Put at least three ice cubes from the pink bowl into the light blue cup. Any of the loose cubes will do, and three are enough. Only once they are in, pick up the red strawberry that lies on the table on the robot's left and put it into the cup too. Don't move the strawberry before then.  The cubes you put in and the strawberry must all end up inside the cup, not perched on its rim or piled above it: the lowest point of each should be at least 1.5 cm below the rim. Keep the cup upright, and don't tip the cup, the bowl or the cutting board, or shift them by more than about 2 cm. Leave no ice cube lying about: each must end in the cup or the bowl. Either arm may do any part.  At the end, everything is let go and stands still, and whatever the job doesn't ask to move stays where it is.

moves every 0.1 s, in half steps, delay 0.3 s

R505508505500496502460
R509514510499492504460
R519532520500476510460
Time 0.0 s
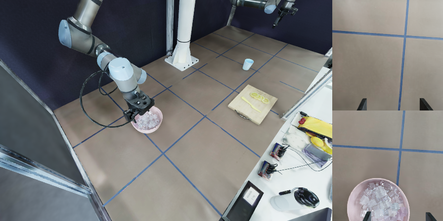C550 R465649368510599505433510426088 L771645646499600505431502428087

R529546528500462516490
R540562540498442525461
R550574548498426533478
R553576549498424535484
R551576550498424533485
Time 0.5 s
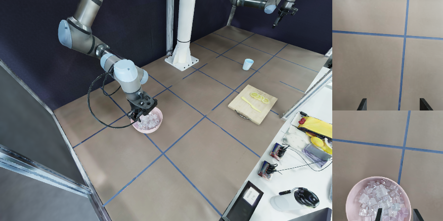C550 R467652370506600506439508421051 L771645646499600505431502428087

R545564541498440527500
R537552534499454521500
R526534523499472513500
R518520514499484506500
R510510508501492504500
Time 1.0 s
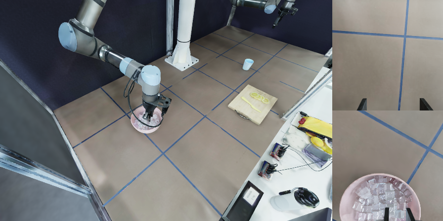C550 R474663377487599503471500404032 L771645646499600505431502428087

R507504503
R504502501
hold
hold
hold
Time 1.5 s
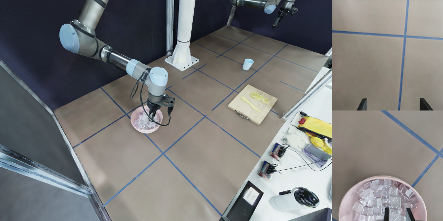C550 R476667380483598502480498402032 L771645646499600505431502428087

hold
R500508500
R500516500500504500500
R496540499500506498500
R492560500500510498500
R490564500500508498500
R488564503500506500500
R490554502
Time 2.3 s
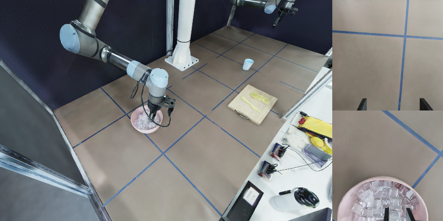C550 R476669380482598502479499402032 L771645646499600505431502428087

R490544502
R492530502
R494518501
R496510501
R496506501
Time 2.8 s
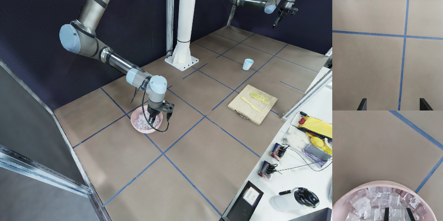C550 R475678380483598503477499403032 L771645646499600505431502428087

R496504499
R498502499
hold
hold
hold
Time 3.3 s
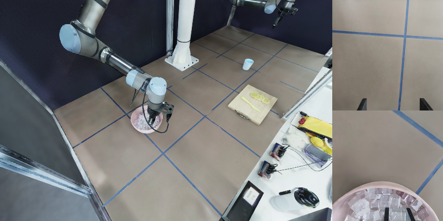C550 R475679380483598503477499403032 L771645646499600505431502428087

R498500500500500500468
R498500500500500500468
R498500500500500500468
hold
R500500500500500500481
R500500500500500500481
R500500500500500500481
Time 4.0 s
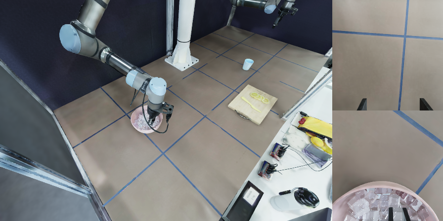C550 R474679380483598503477499403019 L771645646499600505431502428087

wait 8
R502488500 L492502492500500500460
R502478500 L486504483500498500460
R510448500 L463508455500496500460
R516420500 L441512434500494500490
R539398516 L418518404498490500463
R557384532 L399522386498486499478
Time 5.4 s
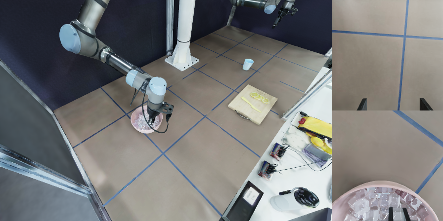C550 R474679380482598503476499403019 L770645645499600505431503427080

R587402566499500496490 L388524372498484499489
R610424593498500492490 L379526364498480499489
R633452621498500490490 L377526361498478499500
R648474640497500488490 L374528359498478499500
R657490652497500486490 L374526357498476499500
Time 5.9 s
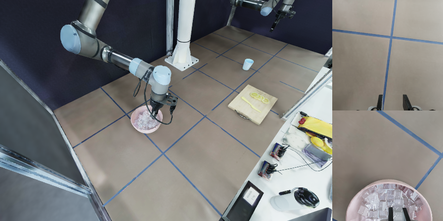C550 R481665383483598503476499403019 L758648631499600504436502424036

R663498659496500484490 L374526357498476499500
R665506660496500482490 L374526357498474499500
R666512662497500480490 L376526357498474499500
R666518662497500480490 L376526357498474499500
R664522665497500478490 L374526357498474499500
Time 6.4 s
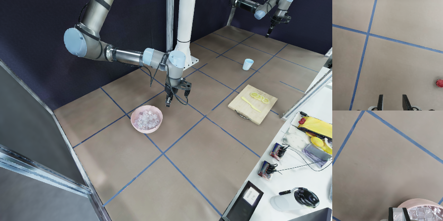C550 R502661403489599501476498403019 L740652610499600503446502416036

R664526665497502478490 L374526357498474499500
R664530665497502478490 L374526357496474499500
R664534663497502478490 L374526357496476499500
R664538663497500480490 L374528357496476499500
R664542663497500480490 L374528357498478499500
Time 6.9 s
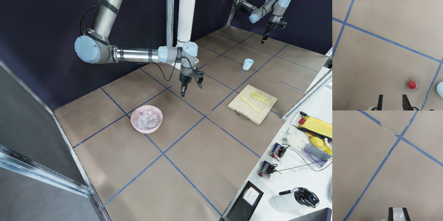C550 R527664427499600499476499403019 L721656589500600502458502409036

R661546661498500482490 L374528357498478499500
R661548661498500482490 L380528366500482500500
R661550661498500484490 L388524374500484500500
R657560658499500486490 L408520398500488500500
R653570653497500488490 L428516422500492500500
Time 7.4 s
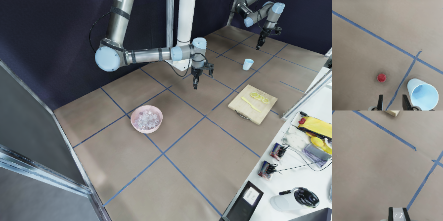C550 R552670451509600497476499403019 L703660567500600500469500405036

R632580633498500492490 L453510449
R611586613 L472506470
R581576583 L486504483
R557564558 L494502491
R535544537 L497502495
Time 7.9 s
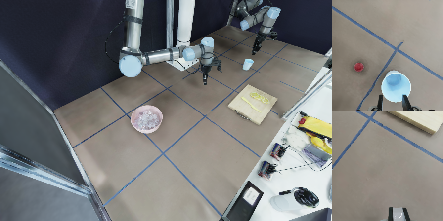C550 R574680473516599496476500403019 L690663553500600500475500403036

R522528522
R511514514
R506506507
R503502505
R503500503
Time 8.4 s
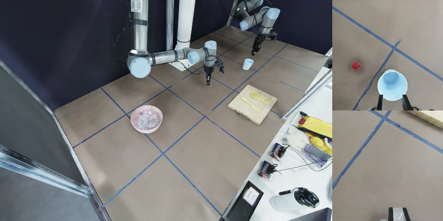C550 R583689482516599496476500403019 L689663552500600500475500403036

hold
hold
hold
hold
hold
hold
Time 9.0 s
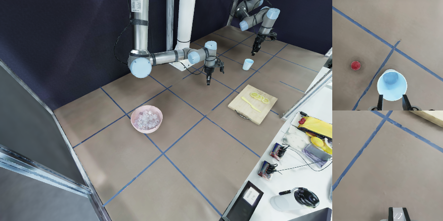C550 R583689482516599496476500403019 L689664551500600500475500403036

hold
R500514500
R500528500
R500542500
R500550500
R500548500
R500544500
R500530500
R500520500
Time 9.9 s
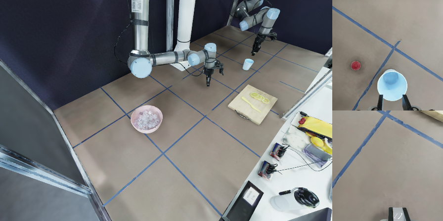C550 R583693482516599496476500403019 L689664551500600500475500403036

R500510500
R500506498
R500502500
hold
hold
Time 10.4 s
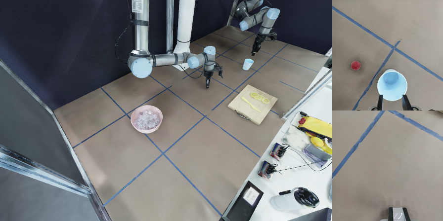C550 R583698482516599496476500403019 L689664551500600500475500403036

hold
R500500500500500500514
R500500500500500500511
R500500500500500500511
R500500498500500500512
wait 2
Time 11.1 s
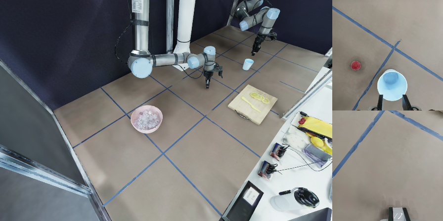C550 R583698482516599496476500403023 L689664551500600500475500403036

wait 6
R496490501 L490500494
R494478501 L481502490
R486444501 L454504472
R479412499 L430508457
R456392480500506500500 L394512433
R433382460500510502500 L366516412
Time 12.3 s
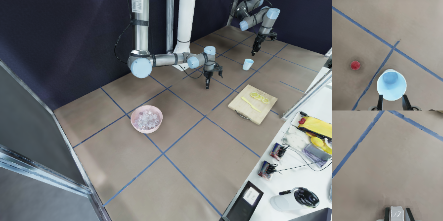C550 R583697482516599496476500403031 L688663551500600500475500403036

R403396428503522503500 L342520398
R378414401503532505500 L326522389
R363430382504542507500 L316522383
R355442372504548509500 L311522380
R351450367506554509500 L309522379
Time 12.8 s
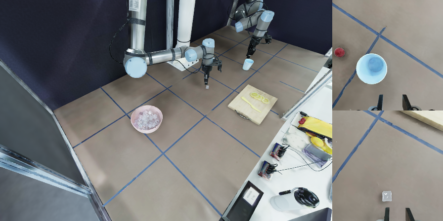C550 R575682478516599495472500404031 L672665540500600500475500403036

R351454367507560511500 L307522379
R351456367507564511500 L307522379
R352458369507566511500 L307522379
R354458370507568511500 L307522379
R355458372507570513500 L307522379
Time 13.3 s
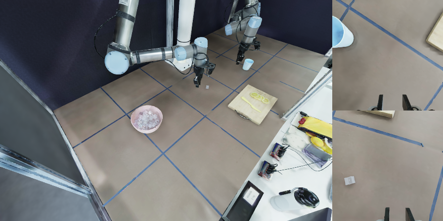C550 R554674458510599495448500414031 L644668522500600500475500403036

R355460374507572513500 L307524379
R355462374507572513500 L307528377
R355464374507572513500 L312540382
R355468374507572513500 L317554385
R355472372507572513500 L339564400
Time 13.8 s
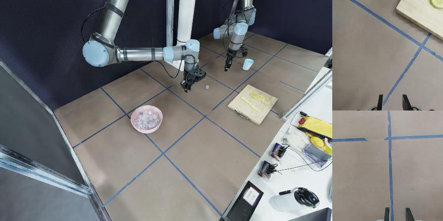C550 R532668438502600496422499438031 L616671503500600500475500403036

R352476371507572513500 L361572416
R350480369507570513500 L395564439
R348482370507568513500 L424554456
R345486368507564511500 L451538475
R343490367505562511500 L470524487
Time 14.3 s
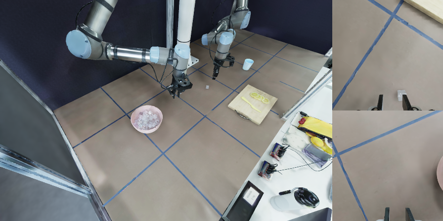C550 R510663418494600500405495471031 L591679487500600500475500403036

R343496365504556509500 L484514493
R340500363504552509500 L489508498
R354514378504542507500 L494504499
R367528392503532505500
R397534422503520503500
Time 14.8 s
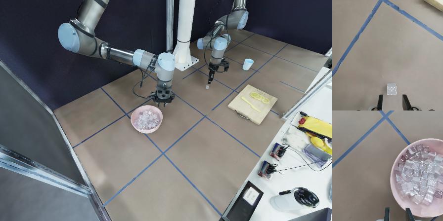C550 R487661398489599506401489503031 L584685483500600500475500403036

R425538444502512501500
R453530468
R473520482
R486512491
R493506496
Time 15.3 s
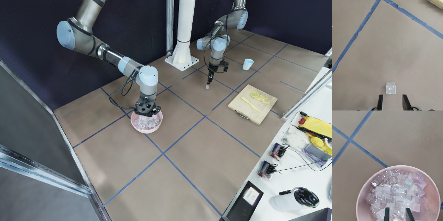C550 R469665383488599509403486519031 L583685482500600500475500403036

R498502499
L502502501
L502502501
hold
hold
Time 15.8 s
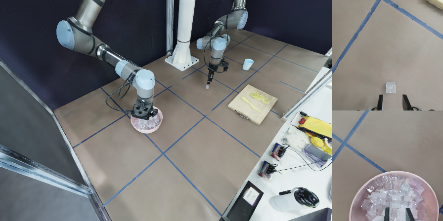C550 R467667381488599510403486519031 L583685482500600500475500403036

hold
R498510500 L502512500
R497518503500498500500 L502522500
R493542504500496498500 L502546500
R489562507499494496500 L502568500
R489566507 L502572501
R491566506 L500568500
R493556506 L500556500
R495546505 L498544499
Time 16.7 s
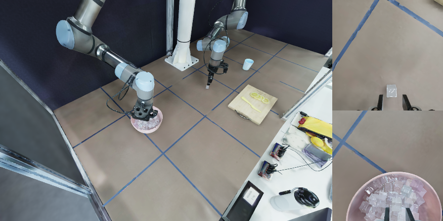C550 R466671381489599509402487518031 L584689483500600500475500403036

R497532503 L498528499
R497520503 L498518499
R498510500 L495508497
R498506500 L495504497
L495502497
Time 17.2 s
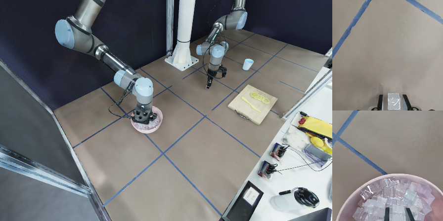C550 R465679382490599509402488517031 L584698483500600500475501403036

L495500497
L495500497
L496498499
L498498499
hold
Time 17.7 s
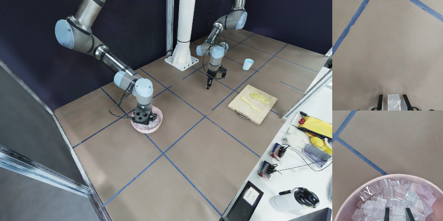C550 R465679382490599509402488517031 L584699483500600500475501403036

hold
R500500500500500500469 L500500500498500500464
R500500500500500500469 L500500500498500500464
R500500500500500500469 L500500500498500500464
L500500500
R500500500500500500481 L500502502500500500478
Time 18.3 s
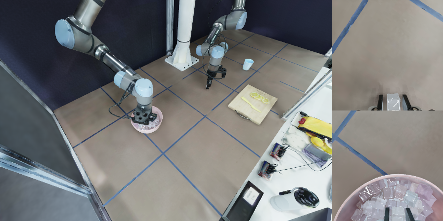C550 R465680382490599509402488517030 L584699483500600500475500403036

R500498500500500500481 L500502502500500500481
R500498500500500500481 L500502502502500500481
L500502502502500500481
hold
hold
hold
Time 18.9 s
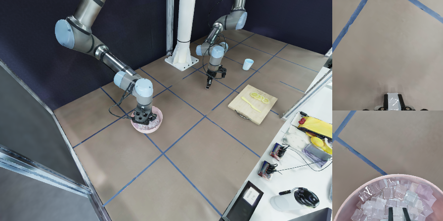C550 R465680382490599509402488517020 L584698482500600499475499403019

hold
hold
hold
hold
hold
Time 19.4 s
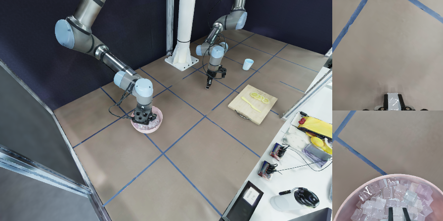C550 R465679382490599509402488517020 L584698482500600500475500403019

R502490500 L500490502
R503478497 L500480502
R510444498 L505448505
R516414496 L507420504
R538394512500498500490 L533396519
R558384527500494500490 L554380530
R593406562502484500490 L594390558
R620430591502474500490 L628404579
R640458615504462499490 L657424599
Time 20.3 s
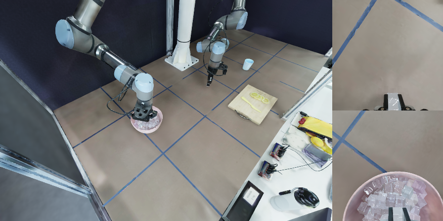C550 R467671382489599509402488517020 L584690483500600500475500403019

R654478630503452497490 L674438611
R658494637505444497490 L686448616
R661502641505438497490 L689454620
R659508641505434497490 L691456621
R657512642507432496490 L693458623
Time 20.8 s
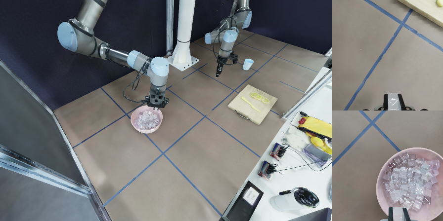C550 R482661393489599509401488505020 L600677493500600500475500403019

R656516640507430496490 L694460625
R654520638507428496490 L694464625
R654522638507426496490 L694468625
R654526636507426496490 L694472625
R652530637507426496490 L694480625
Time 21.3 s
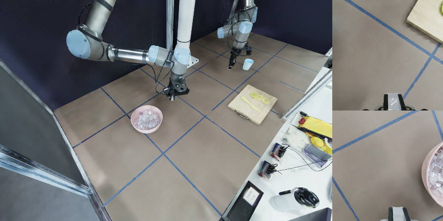C550 R508662416487599508406490468020 L631670513500600500475500403019

R652532637507426496490 L693486623
R652536637505426497490 L691496621
R652538637505428497490 L689504620
R654540638505430497490 L669512608
R656540640505432497490 L650520596
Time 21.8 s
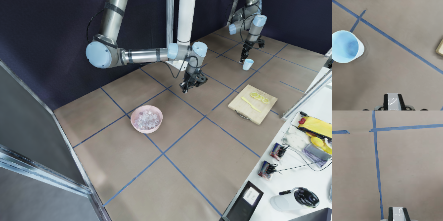C550 R531666436487599506425494435020 L661667531500600500475500403019

R659542643505436497490 L615520576
R662544645505438497490 L587520555
R660556645505446497490 L556516538
R660566645506452499490 L534510523
R641580629504466499490 L519504512
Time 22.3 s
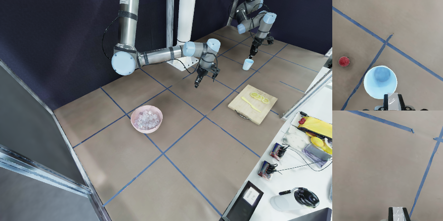C550 R554672456487599504453497412020 L684669547500600500475500403019

R626588614502478500490 L512502505
R594580587502488500490 L507500503
R566570562502494500490 L504500501
R540548540 L504500501
R524530525 L504500501
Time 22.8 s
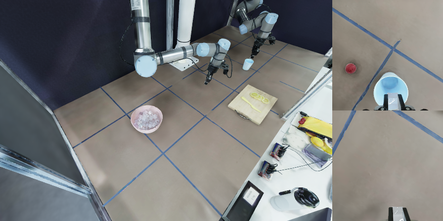C550 R576682476487599503473500404020 L689671550500600500475500403019

R514516515 L504500501
R508508508 L504500501
R503504505
R503502503
R501502504
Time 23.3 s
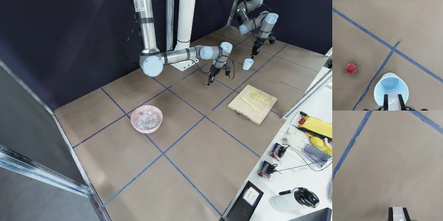C550 R583689482487599504475500403020 L690671550500600500475500403019

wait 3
R500514502 L498510500
R500528502 L498522500
R500540502 L498550500
R500548502 L498578500
R500548500 L498590500
R500544500 L498594500
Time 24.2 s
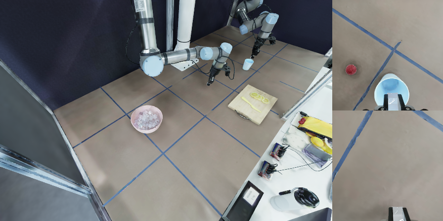C550 R583691482487599504475500403020 L690671550500600500475500403019

R500532498 L498580500
R498520499 L498566500
R498512499 L498544500
R498506500 L498528499
L498516499
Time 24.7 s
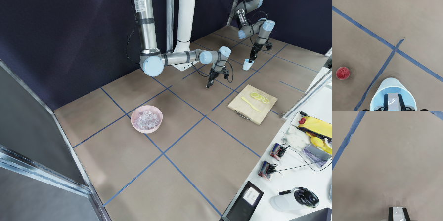C550 R583697482487599504475501403019 L690683550500600500475500403019

L498508499
L498504499
L496502499
L496502499
hold
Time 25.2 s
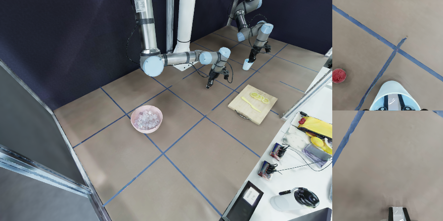C550 R583698483487599504475501403019 L691688551500600500475500403019

hold
R500500498500500500514 L498500499500500500514
R500500500500500500512 L500500498500500500511
R502500500500500500512 L500500498500500500511
R502498500500500500512 L500500500500500500511
L500500500500500500506
hold
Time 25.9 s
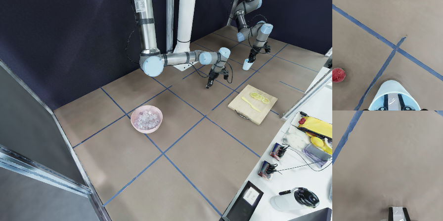C550 R583698483487599504475500403023 L690688550500600500475500403022

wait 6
R502488500 L502488501
R502478500 L500474502
R503446497 L500438502
R505418495 L502404501
R487398478 L488376491
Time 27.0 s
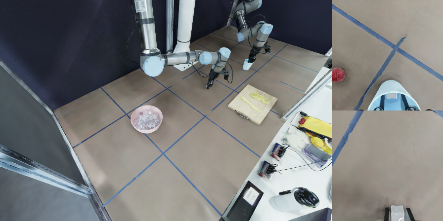C550 R583698482486599504475500403031 L690688550500600500475500403030

R469388464 L471356482
R429400437 L435374458
R391416413 L401398437
R359432392500502502500 L364438413
R340442380 L336472397
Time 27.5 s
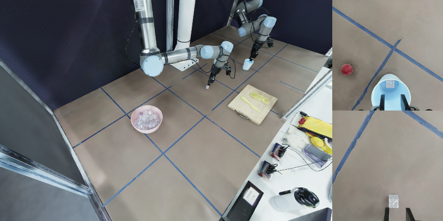C550 R582685480487599504475501403031 L689674549500600500475500403030

R328450372502504501500 L314496384
R321452370 L303510378
R319454368502506501500 L298518375
R316454367504506501500 L295522374
R316454367504506501500 L293524372
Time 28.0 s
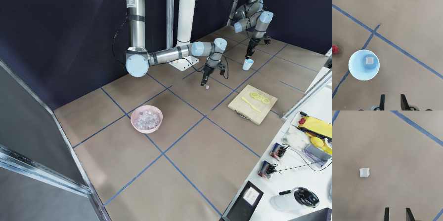C550 R563675464486599504474501403031 L668665536500600500475500403030

R316456367504506501500 L293524372
R316458367504506501500 L293524372
R316462367502506501500 L293524372
R316466367 L293526372
R316470367502504501500 L293526372
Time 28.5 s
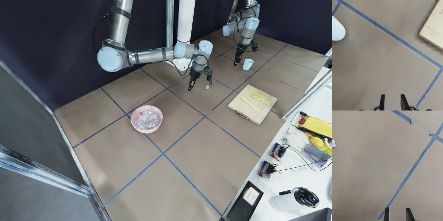C550 R535668444486599507472502404031 L638668517500600500475500403030

R316476365502504501500 L297538373
R316482365504504501500 L300550377
R314488365504506501500 L324564392
R313494363504506501500 L346574405
R316502365 L385566431
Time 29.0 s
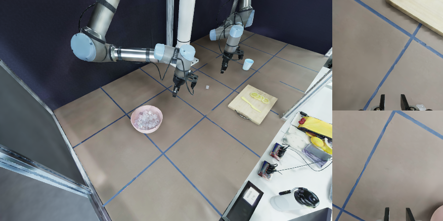C550 R508663423485599508469503405031 L607673497500600500475500403030

R318508366 L416558450
R337522384 L448540469
R353534401 L469524483
R389540430 L483512490
R417542452 L491506496
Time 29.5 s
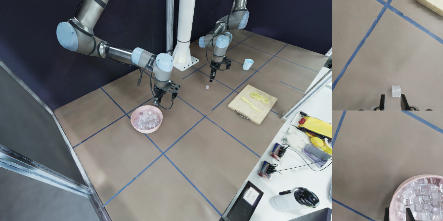C550 R481662402485598510467505406031 L586683484500600500475500403030

R448532471 L495502497
R468522485
R482514492
R489508496
R492504500
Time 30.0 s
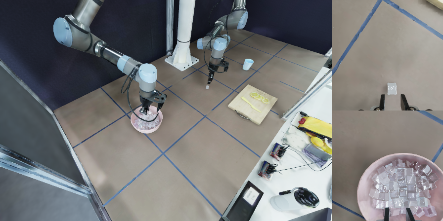C550 R466667391485598511467505406031 L584685483500600500475500403030

R494504499
R494502501
R496502501
R496502501
R496502501
R496502501
R496502501
R496502501
R496502501
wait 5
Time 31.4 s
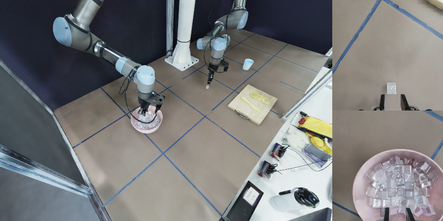C550 R464668391485598511467505406031 L583685482500600500475500403030

R498506500504506499500 L500510500
R496512501507512496500 L500520500
R490526502517528492500 L500546500
R486538503524540488500 L502566500
R487554505520536489500 L502570500
R488566509515526492500 L502566500
R492562510509516496500 L500554500
R495554512505508497500 L500544500
R494538510 L500530500
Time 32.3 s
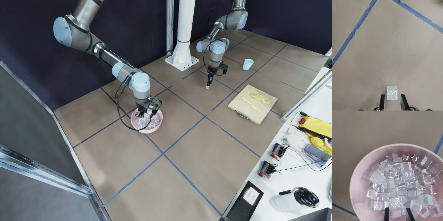C550 R462672391490598519456513411031 L584691483500600500475500403030

R497524507 L500518500
R499512502 L500510500
R500506502 L500504498
hold
hold
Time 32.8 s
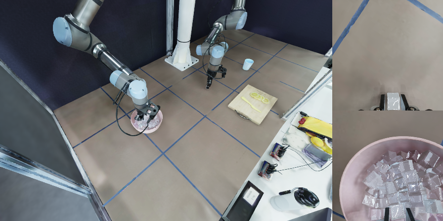C550 R461680393494597524450518415031 L584698483500600500475500403030

hold
hold
R500500500500500500469 L498500500500500500470
R500500500500500500469 L498500500500500500470
R500500500500500500469 L500500500500500500470
hold
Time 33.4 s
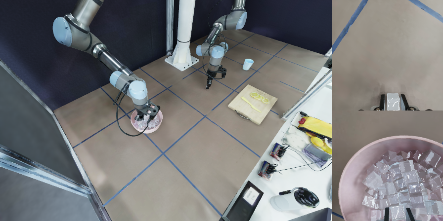C550 R461681393494597524450518415031 L584698482500600500475500403030

R498500500500500500480 L500500500500500500481
R498500500500500500480 L500500500500500500481
R498500500500500500480 L500500500500500500481
hold
hold
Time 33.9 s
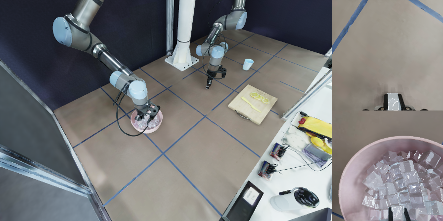C550 R461681393494597524450518415020 L584698482500600500475500403019

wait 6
R499488496 L500488500
R501476494 L500476500
R503442487 L505440505
R509412479 L510410508
R530390489 L541388527
R549378499 L570376543
R584398534495498495490 L612390572
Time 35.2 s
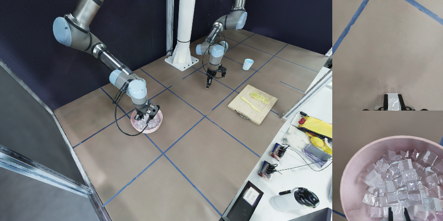C550 R461678392494597524450518415020 L583695482500600500475500403019

R612420566492496492490 L648408596
R642450598489494486490 L675426615
R662472620488492482490 L690440626
R673490634485490479490 L698448632
R680498642482490477490 L703452635
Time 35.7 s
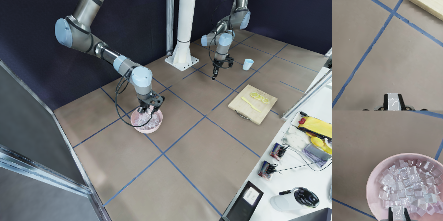C550 R470663395495597522451517415020 L595679490500600500475500403019

R683506646481490474490 L703456637
R683510650481490472490 L705458636
R685516649480488470490 L705462638
R685520649478488468490 L705466638
R687524649478488468490 L705474638
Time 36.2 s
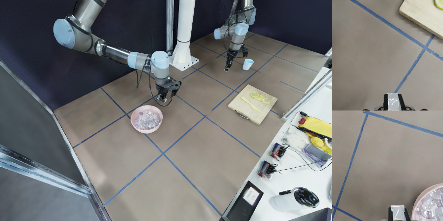C550 R496662414504599514457514411020 L624672509500600500475500403019

R687528649478488468490 L705480638
R685532649478488468490 L703490637
R685534649478488468490 L703500637
R685536649480488470490 L683510623
R685538649480488470490 L664520611
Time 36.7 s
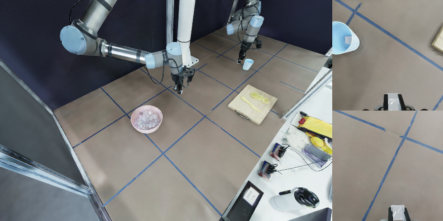C550 R523666435518598503464509407020 L655667529500600500475500403019

R685540649481488472490 L627522587
R683544648483490473490 L596520566
R681556646484492477490 L564516544
R676566643487494480490 L539510528
R653578626491496488490 L522506515
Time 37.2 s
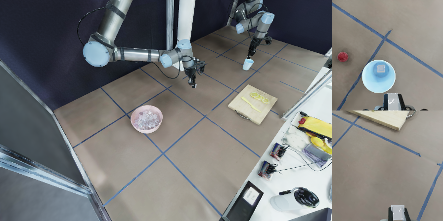C550 R551672457533594494472504404020 L681669547500600500475500403019

R633586610494496491490 L512502509
R597578582 L507502504
R572568559 L505500503
R544546537
R525528521
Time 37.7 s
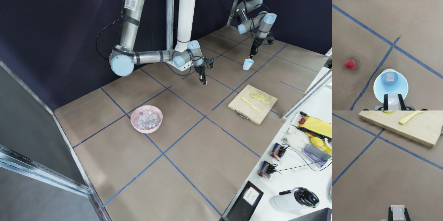C550 R575682477542590490475500403020 L687671551500600500475500403019

R515514511
R508506506
R505500503
R505498503
R504498501
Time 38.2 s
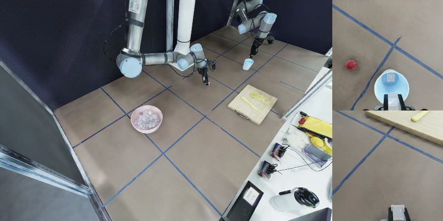C550 R582689482542590489476500403020 L687671551500600500475500403019

R504498501
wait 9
R500514500 L500510500
R500526500 L500522500
R498540500 L500550500
R499550502 L498580500
R499548502 L498590500
R499544502 L498594500
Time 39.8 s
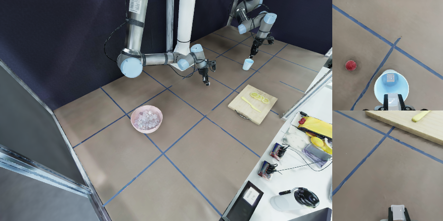C550 R582690482543590489476500403020 L687671551500600500475500403019

R499532502 L499580502
R499522502 L500568502
R499512502 L500546502
R499508504 L500530502
R499504504 L498518500
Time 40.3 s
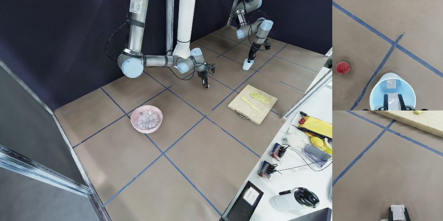C550 R582697482543590489476500403020 L687683551500600500475500403019

R499502504 L498510500
L498506500
L498504500
L500504500
hold
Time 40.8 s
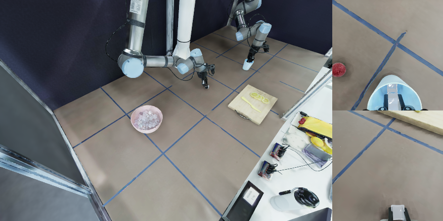C550 R582698482543590489476500403020 L687687551500600500475500403019

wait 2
R500500500500500500514 L500502498500500500514
R500500500500500500511 L498500499500500500511
R500500498500500500511 L498500499500500500511
R500500498500500500511 L498500499500500500511
L500500500500500500506
hold
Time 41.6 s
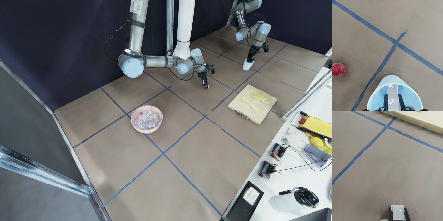C550 R582698483543590489476500403020 L687688551500600500475500403019

hold
hold
hold
hold
hold
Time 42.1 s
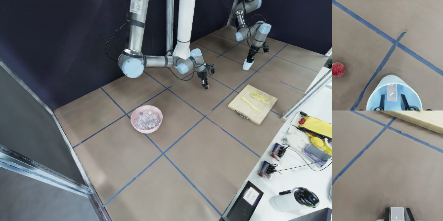C550 R582698483543590489476500403031 L687688551500600500475500403030

hold
R494490501 L500488500
R490478502 L500476500
R473444506 L500440500
R458416506 L500406500
R429386486501500504500 L486376491
R403364465502500508500 L473356482
R381366430504500518500 L437372457
R367376398506500523500 L405394436
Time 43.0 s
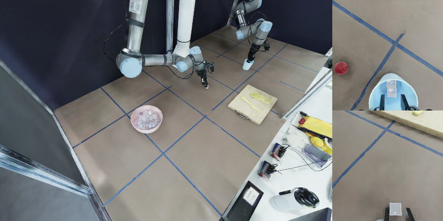C550 R579692483543590489476500403031 L687682551500600500475500403030

R357388375508500533500 L368436412
R354398362509500539500 L340470396
R352404354512502542500 L318494383
R352408352513502544500 L306508375
R352410350512502542500 L301518372
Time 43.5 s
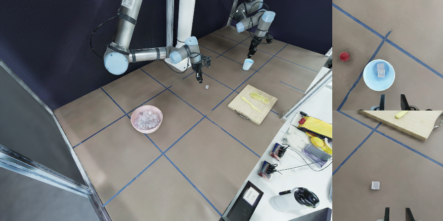C550 R562674471534594491476500403031 L677666544500600500475500403030

R354410352512502542500 L299522371
R365418363511500537500 L296522369
R378424377509500531500 L296524369
R406440405507500521500 L296524369
R428454429506500515500 L296524369
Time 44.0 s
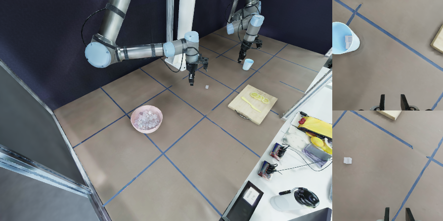C550 R540660448512599496476499403031 L649667525500600500475500403030

R454470455504500507500 L296524369
R473482473 L294526370
R485490487 L299538373
R492496494 L304550376
R495498497 L326564391
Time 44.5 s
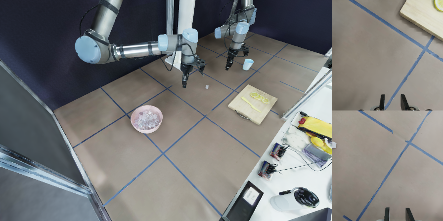C550 R527652434501600500476500403031 L619671505500600500475500403030

L350572404
L386566428
L416556450
L448538469
L469522483
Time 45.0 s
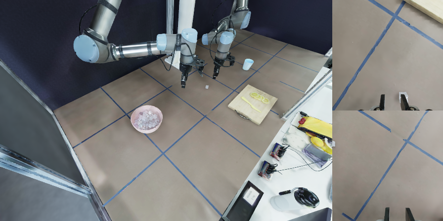C550 R525651433500600500476500403031 L592679488500600500475500403030

L481512490
L490504494
L493500497
hold
hold
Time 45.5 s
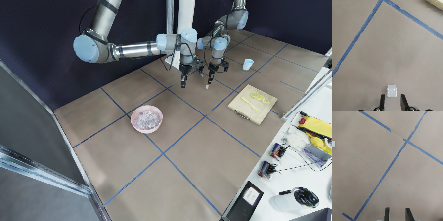C550 R525651433500600500476500403031 L584685483500600500475500403030

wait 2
L500506502
L499516502
L499542502
L499566504
L499572504
L501570504
L500558502
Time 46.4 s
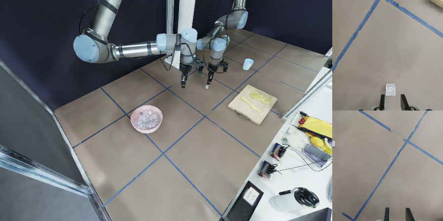C550 R525651433500600500476500403031 L583687483500600500475500403030

L500546502
L500532500
L500520500
L500512500
L500506500
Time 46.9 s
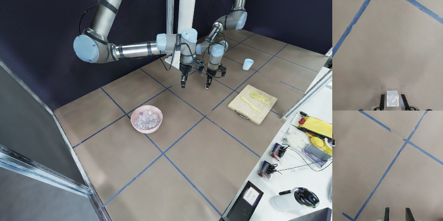C550 R525651433500600500476500403031 L583696483500600500475500403030

hold
hold
hold
hold
hold
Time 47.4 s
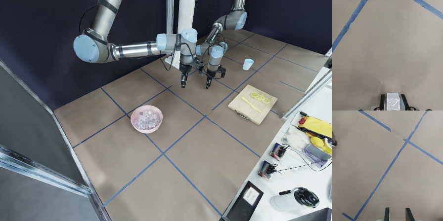C550 R525651433500600500476500403031 L583698483500600500475500403030

L500498500500500500470
L500500500500500500470
L500500500500500500470
hold
L500500500500500500481
L500498500500500500481
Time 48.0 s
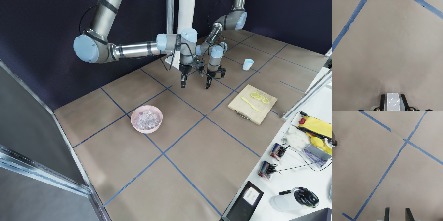C550 R525651433500600500476500403031 L583699483500600500475500403024

L500500500500500500481
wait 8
L500488500
L500478500
L502446501
L507418504
L533396519
L557380532
L598390557
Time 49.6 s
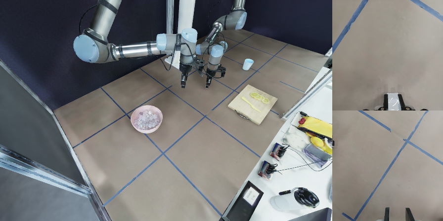C550 R525651433500600500476500403031 L582697483500600500475500403019

L630406580
L659426598
L678440610
L688450618
L693454621
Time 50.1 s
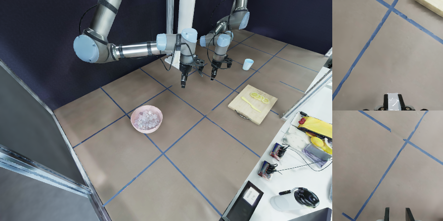C550 R525651433500600500476500403031 L592680489500600500475500403019

L693458623
L696458624
L696462624
L696464624
L696468624
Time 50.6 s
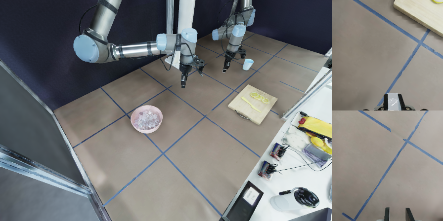C550 R525651433500600500476500403031 L619673506500600500475500403019

L696474624
L696480624
L696486624
L693496623
L691504621
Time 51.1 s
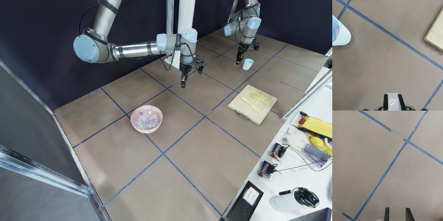C550 R525651433500600500476500403031 L649668524500600500475500403019

L670512610
L651520598
L616520575
L588520557
L558514538
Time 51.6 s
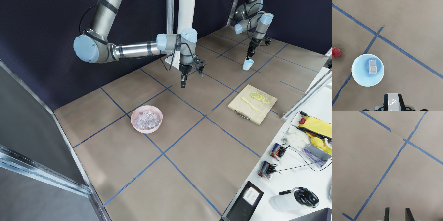C550 R525651433500600500476500403031 L677668542500600500475500403019

L537510524
L520504514
L512502507
L507500504
L505500503
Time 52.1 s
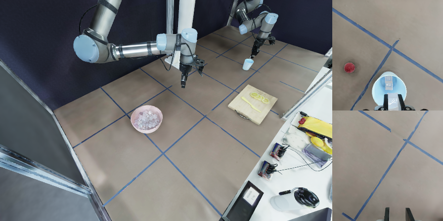C550 R525651433500600500476500403031 L689670549500600500475500403019

L505500503
L505500503
L503500503
hold
hold
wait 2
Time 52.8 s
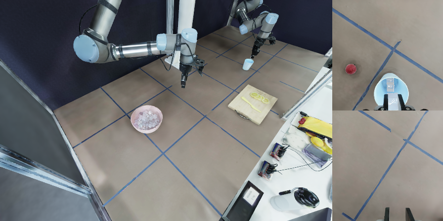C550 R525651433500600500476500403031 L690671550500600500475500403019

hold
L500510500
L500520498
L500550500
L498578500
L498590500
L498594500
L498582500
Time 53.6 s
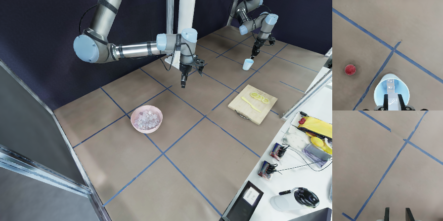C550 R525651433500600500476500403031 L690673550500600500475500403019

L498568500
L498546500
L498530500
L498516499
L498510499
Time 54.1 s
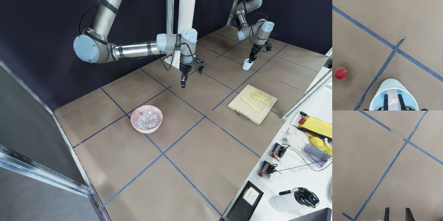C550 R525651433500600500476500403031 L690685550500600500475500403019

L498506499
L498504499
hold
hold
hold
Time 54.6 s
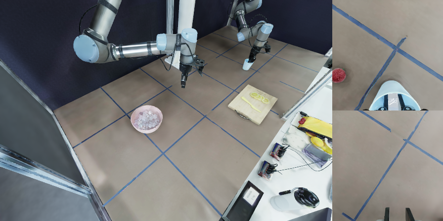C550 R525651433500600500476500403031 L690688550500600500475500403019

L498502500500500500514
L498500500500500500511
L500500500500500500511
L500500500500500500511
L500500500500500500506
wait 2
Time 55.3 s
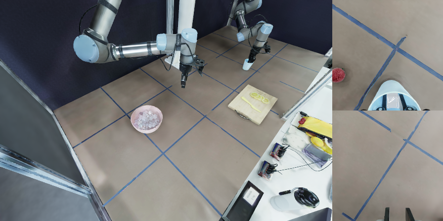C550 R525651433500600500476500403031 L690688550500600500475500403027

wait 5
L500488500
L500478500
L500446500
L502418500
L509394510
L513378522
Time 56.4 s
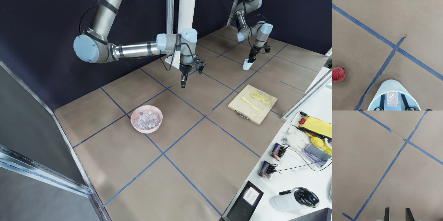C550 R525651433500600500476500403031 L690687550500600500475500403030

L530392550500490500500
L547412575500480500500
L564444604500464500500
L575472624500450500500
L575510626500442500500
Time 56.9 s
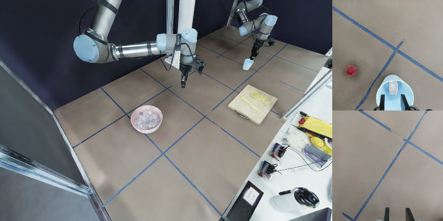C550 R525651433500600500476500403031 L691673553500600500476500403030

L571538619498438500500
L555566592498444500500
L541584568498450500500
L527580543500464500500
L514572525500474500500
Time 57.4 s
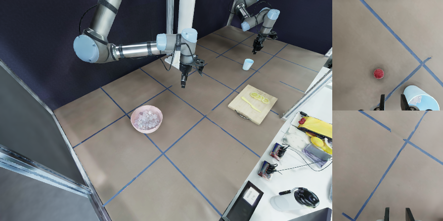C550 R525651433500600500476500403031 L702670569500600500501500400030

L508550515500484500500
L504532507500492500500
L503518505
L501508504
L500504502
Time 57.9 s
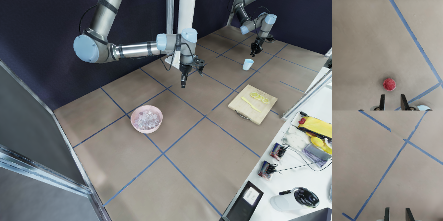C550 R525651433500600500476500403031 L706680576500600500519500402030

hold
hold
L502510501502498500520
L503520503502500500520
L503546505500500500520
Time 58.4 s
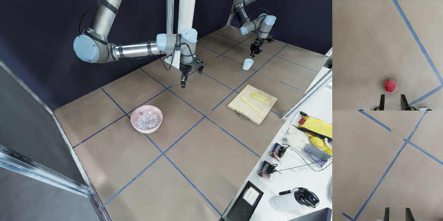C550 R525651433500600500476500403031 L706682576500600500520500402030

L505568505500500500520
L503580503500500500506
L503584503
L500572502
L500558500
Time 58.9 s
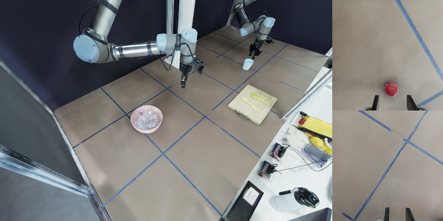C550 R525651433500600500476500403031 L706687577500600500520500402050

L500538500
L500524500
L500512500
L500506500
hold
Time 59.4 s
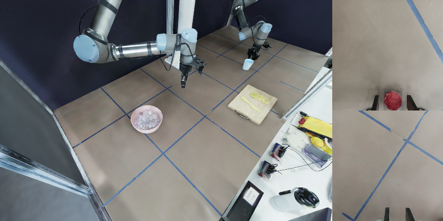C550 R525651433500600500476500403031 L706697577500600500520500402050

hold
hold
hold
L500500498500500500460
L500500498500500500460
L500500500500500500460
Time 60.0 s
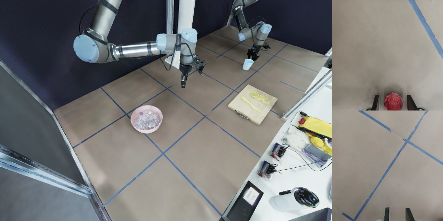C550 R525651433500600500476500403031 L706698577500600500520500402050

hold
L500500500500500500464
L500500500500500500470
L500500500500500500470
L500500500500500500470
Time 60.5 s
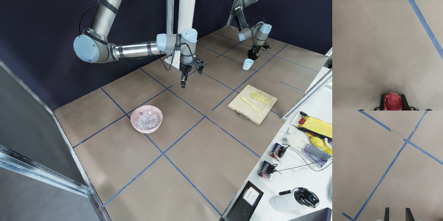C550 R525651433500600500476500403031 L706698577500600500520500402030

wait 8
L500488500
L500478500
L500446500
L502416501
L500376498
L497344495
L481346472
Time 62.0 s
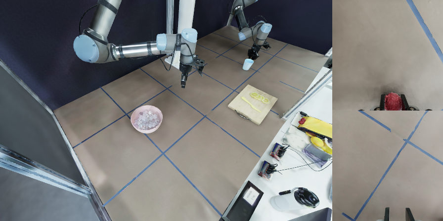C550 R525651433500600500476500403031 L706696577500600500520500402030

L466358453
L441400415
L421436383
L412468371
L409490369
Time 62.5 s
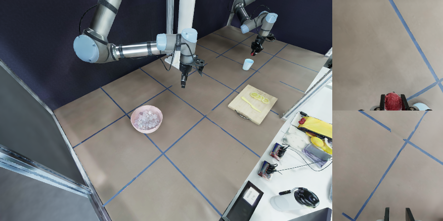C550 R525651433500600500476500403031 L704676574500600500520500402030

L425500392
L441504417
L462504445
L478504468
L488502482
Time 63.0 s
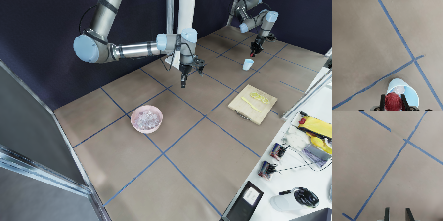C550 R525651433500600500476500403031 L692670556500600500520500402030

L494502493
L497500497
hold
hold
hold
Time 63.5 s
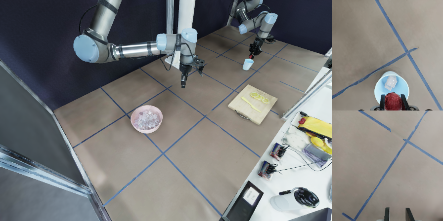C550 R525651433500600500476500403031 L689671551500600500520500402030

L500510500
L500518500
L500540500
L500560500
L500568502
L500570502
L502560501
L500550502
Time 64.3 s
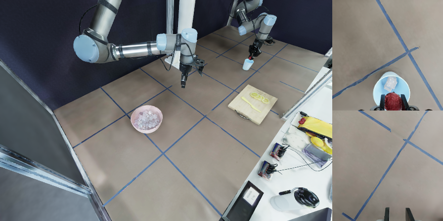C550 R525651433500600500476500403031 L688675550500600500520500402030

L500536502
L500522502
L500512502
L500506502
L500504502
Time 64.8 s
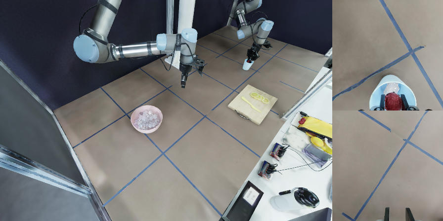C550 R525651433500600500476500403031 L689683551500600500520500402030

hold
L502502501500500500514
L502502501500500500506
L502500500500500500506
L500500500500500500506
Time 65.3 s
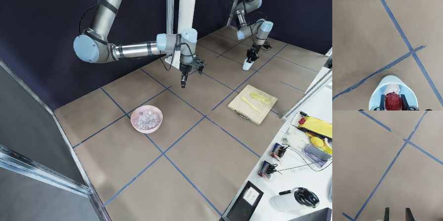C550 R525651433500600500476500403031 L688684551500600500520500402030

hold
hold
hold
hold
hold
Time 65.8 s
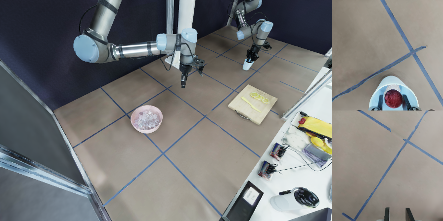C550 R525651433500600500476500403031 L689684551500600500520500402035

hold
hold
hold
L500486500
L500476500
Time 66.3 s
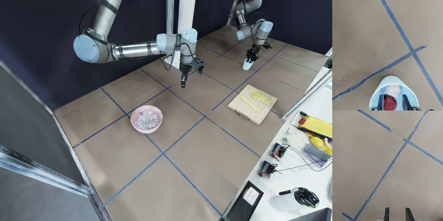C550 R525651433500600500476500403031 L689684551500600500520500402035

L500442500
L502412500
L502388500
L502374500
L502388500
L501406498
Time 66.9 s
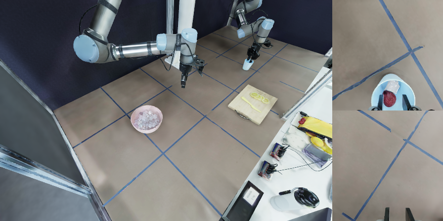C550 R525651433500600500476500403031 L688679551500600500520500402035

L501436498
L501460498
L501478498
L500488498
L500494498
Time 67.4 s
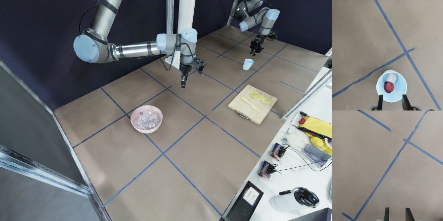C550 R525651433500600500476500403031 L689665551500600500520500402035

hold
hold
hold
hold
hold
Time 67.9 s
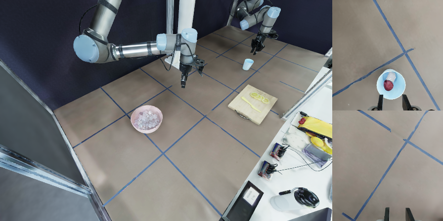C550 R525651433500600500476500403031 L689661551500600500520500402035

hold
hold
hold
hold
hold
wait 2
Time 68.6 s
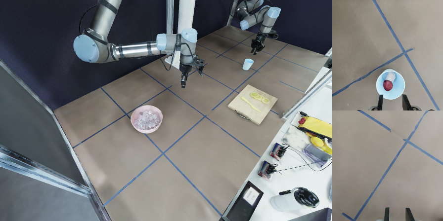C550 R525651433500600500476500403031 L689662551500600500520500402035

hold
hold
hold
hold
hold
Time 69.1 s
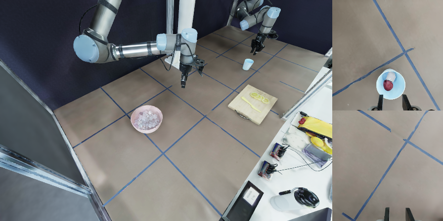C550 R525651433500600500476500403031 L688662551500600500520500402035

done
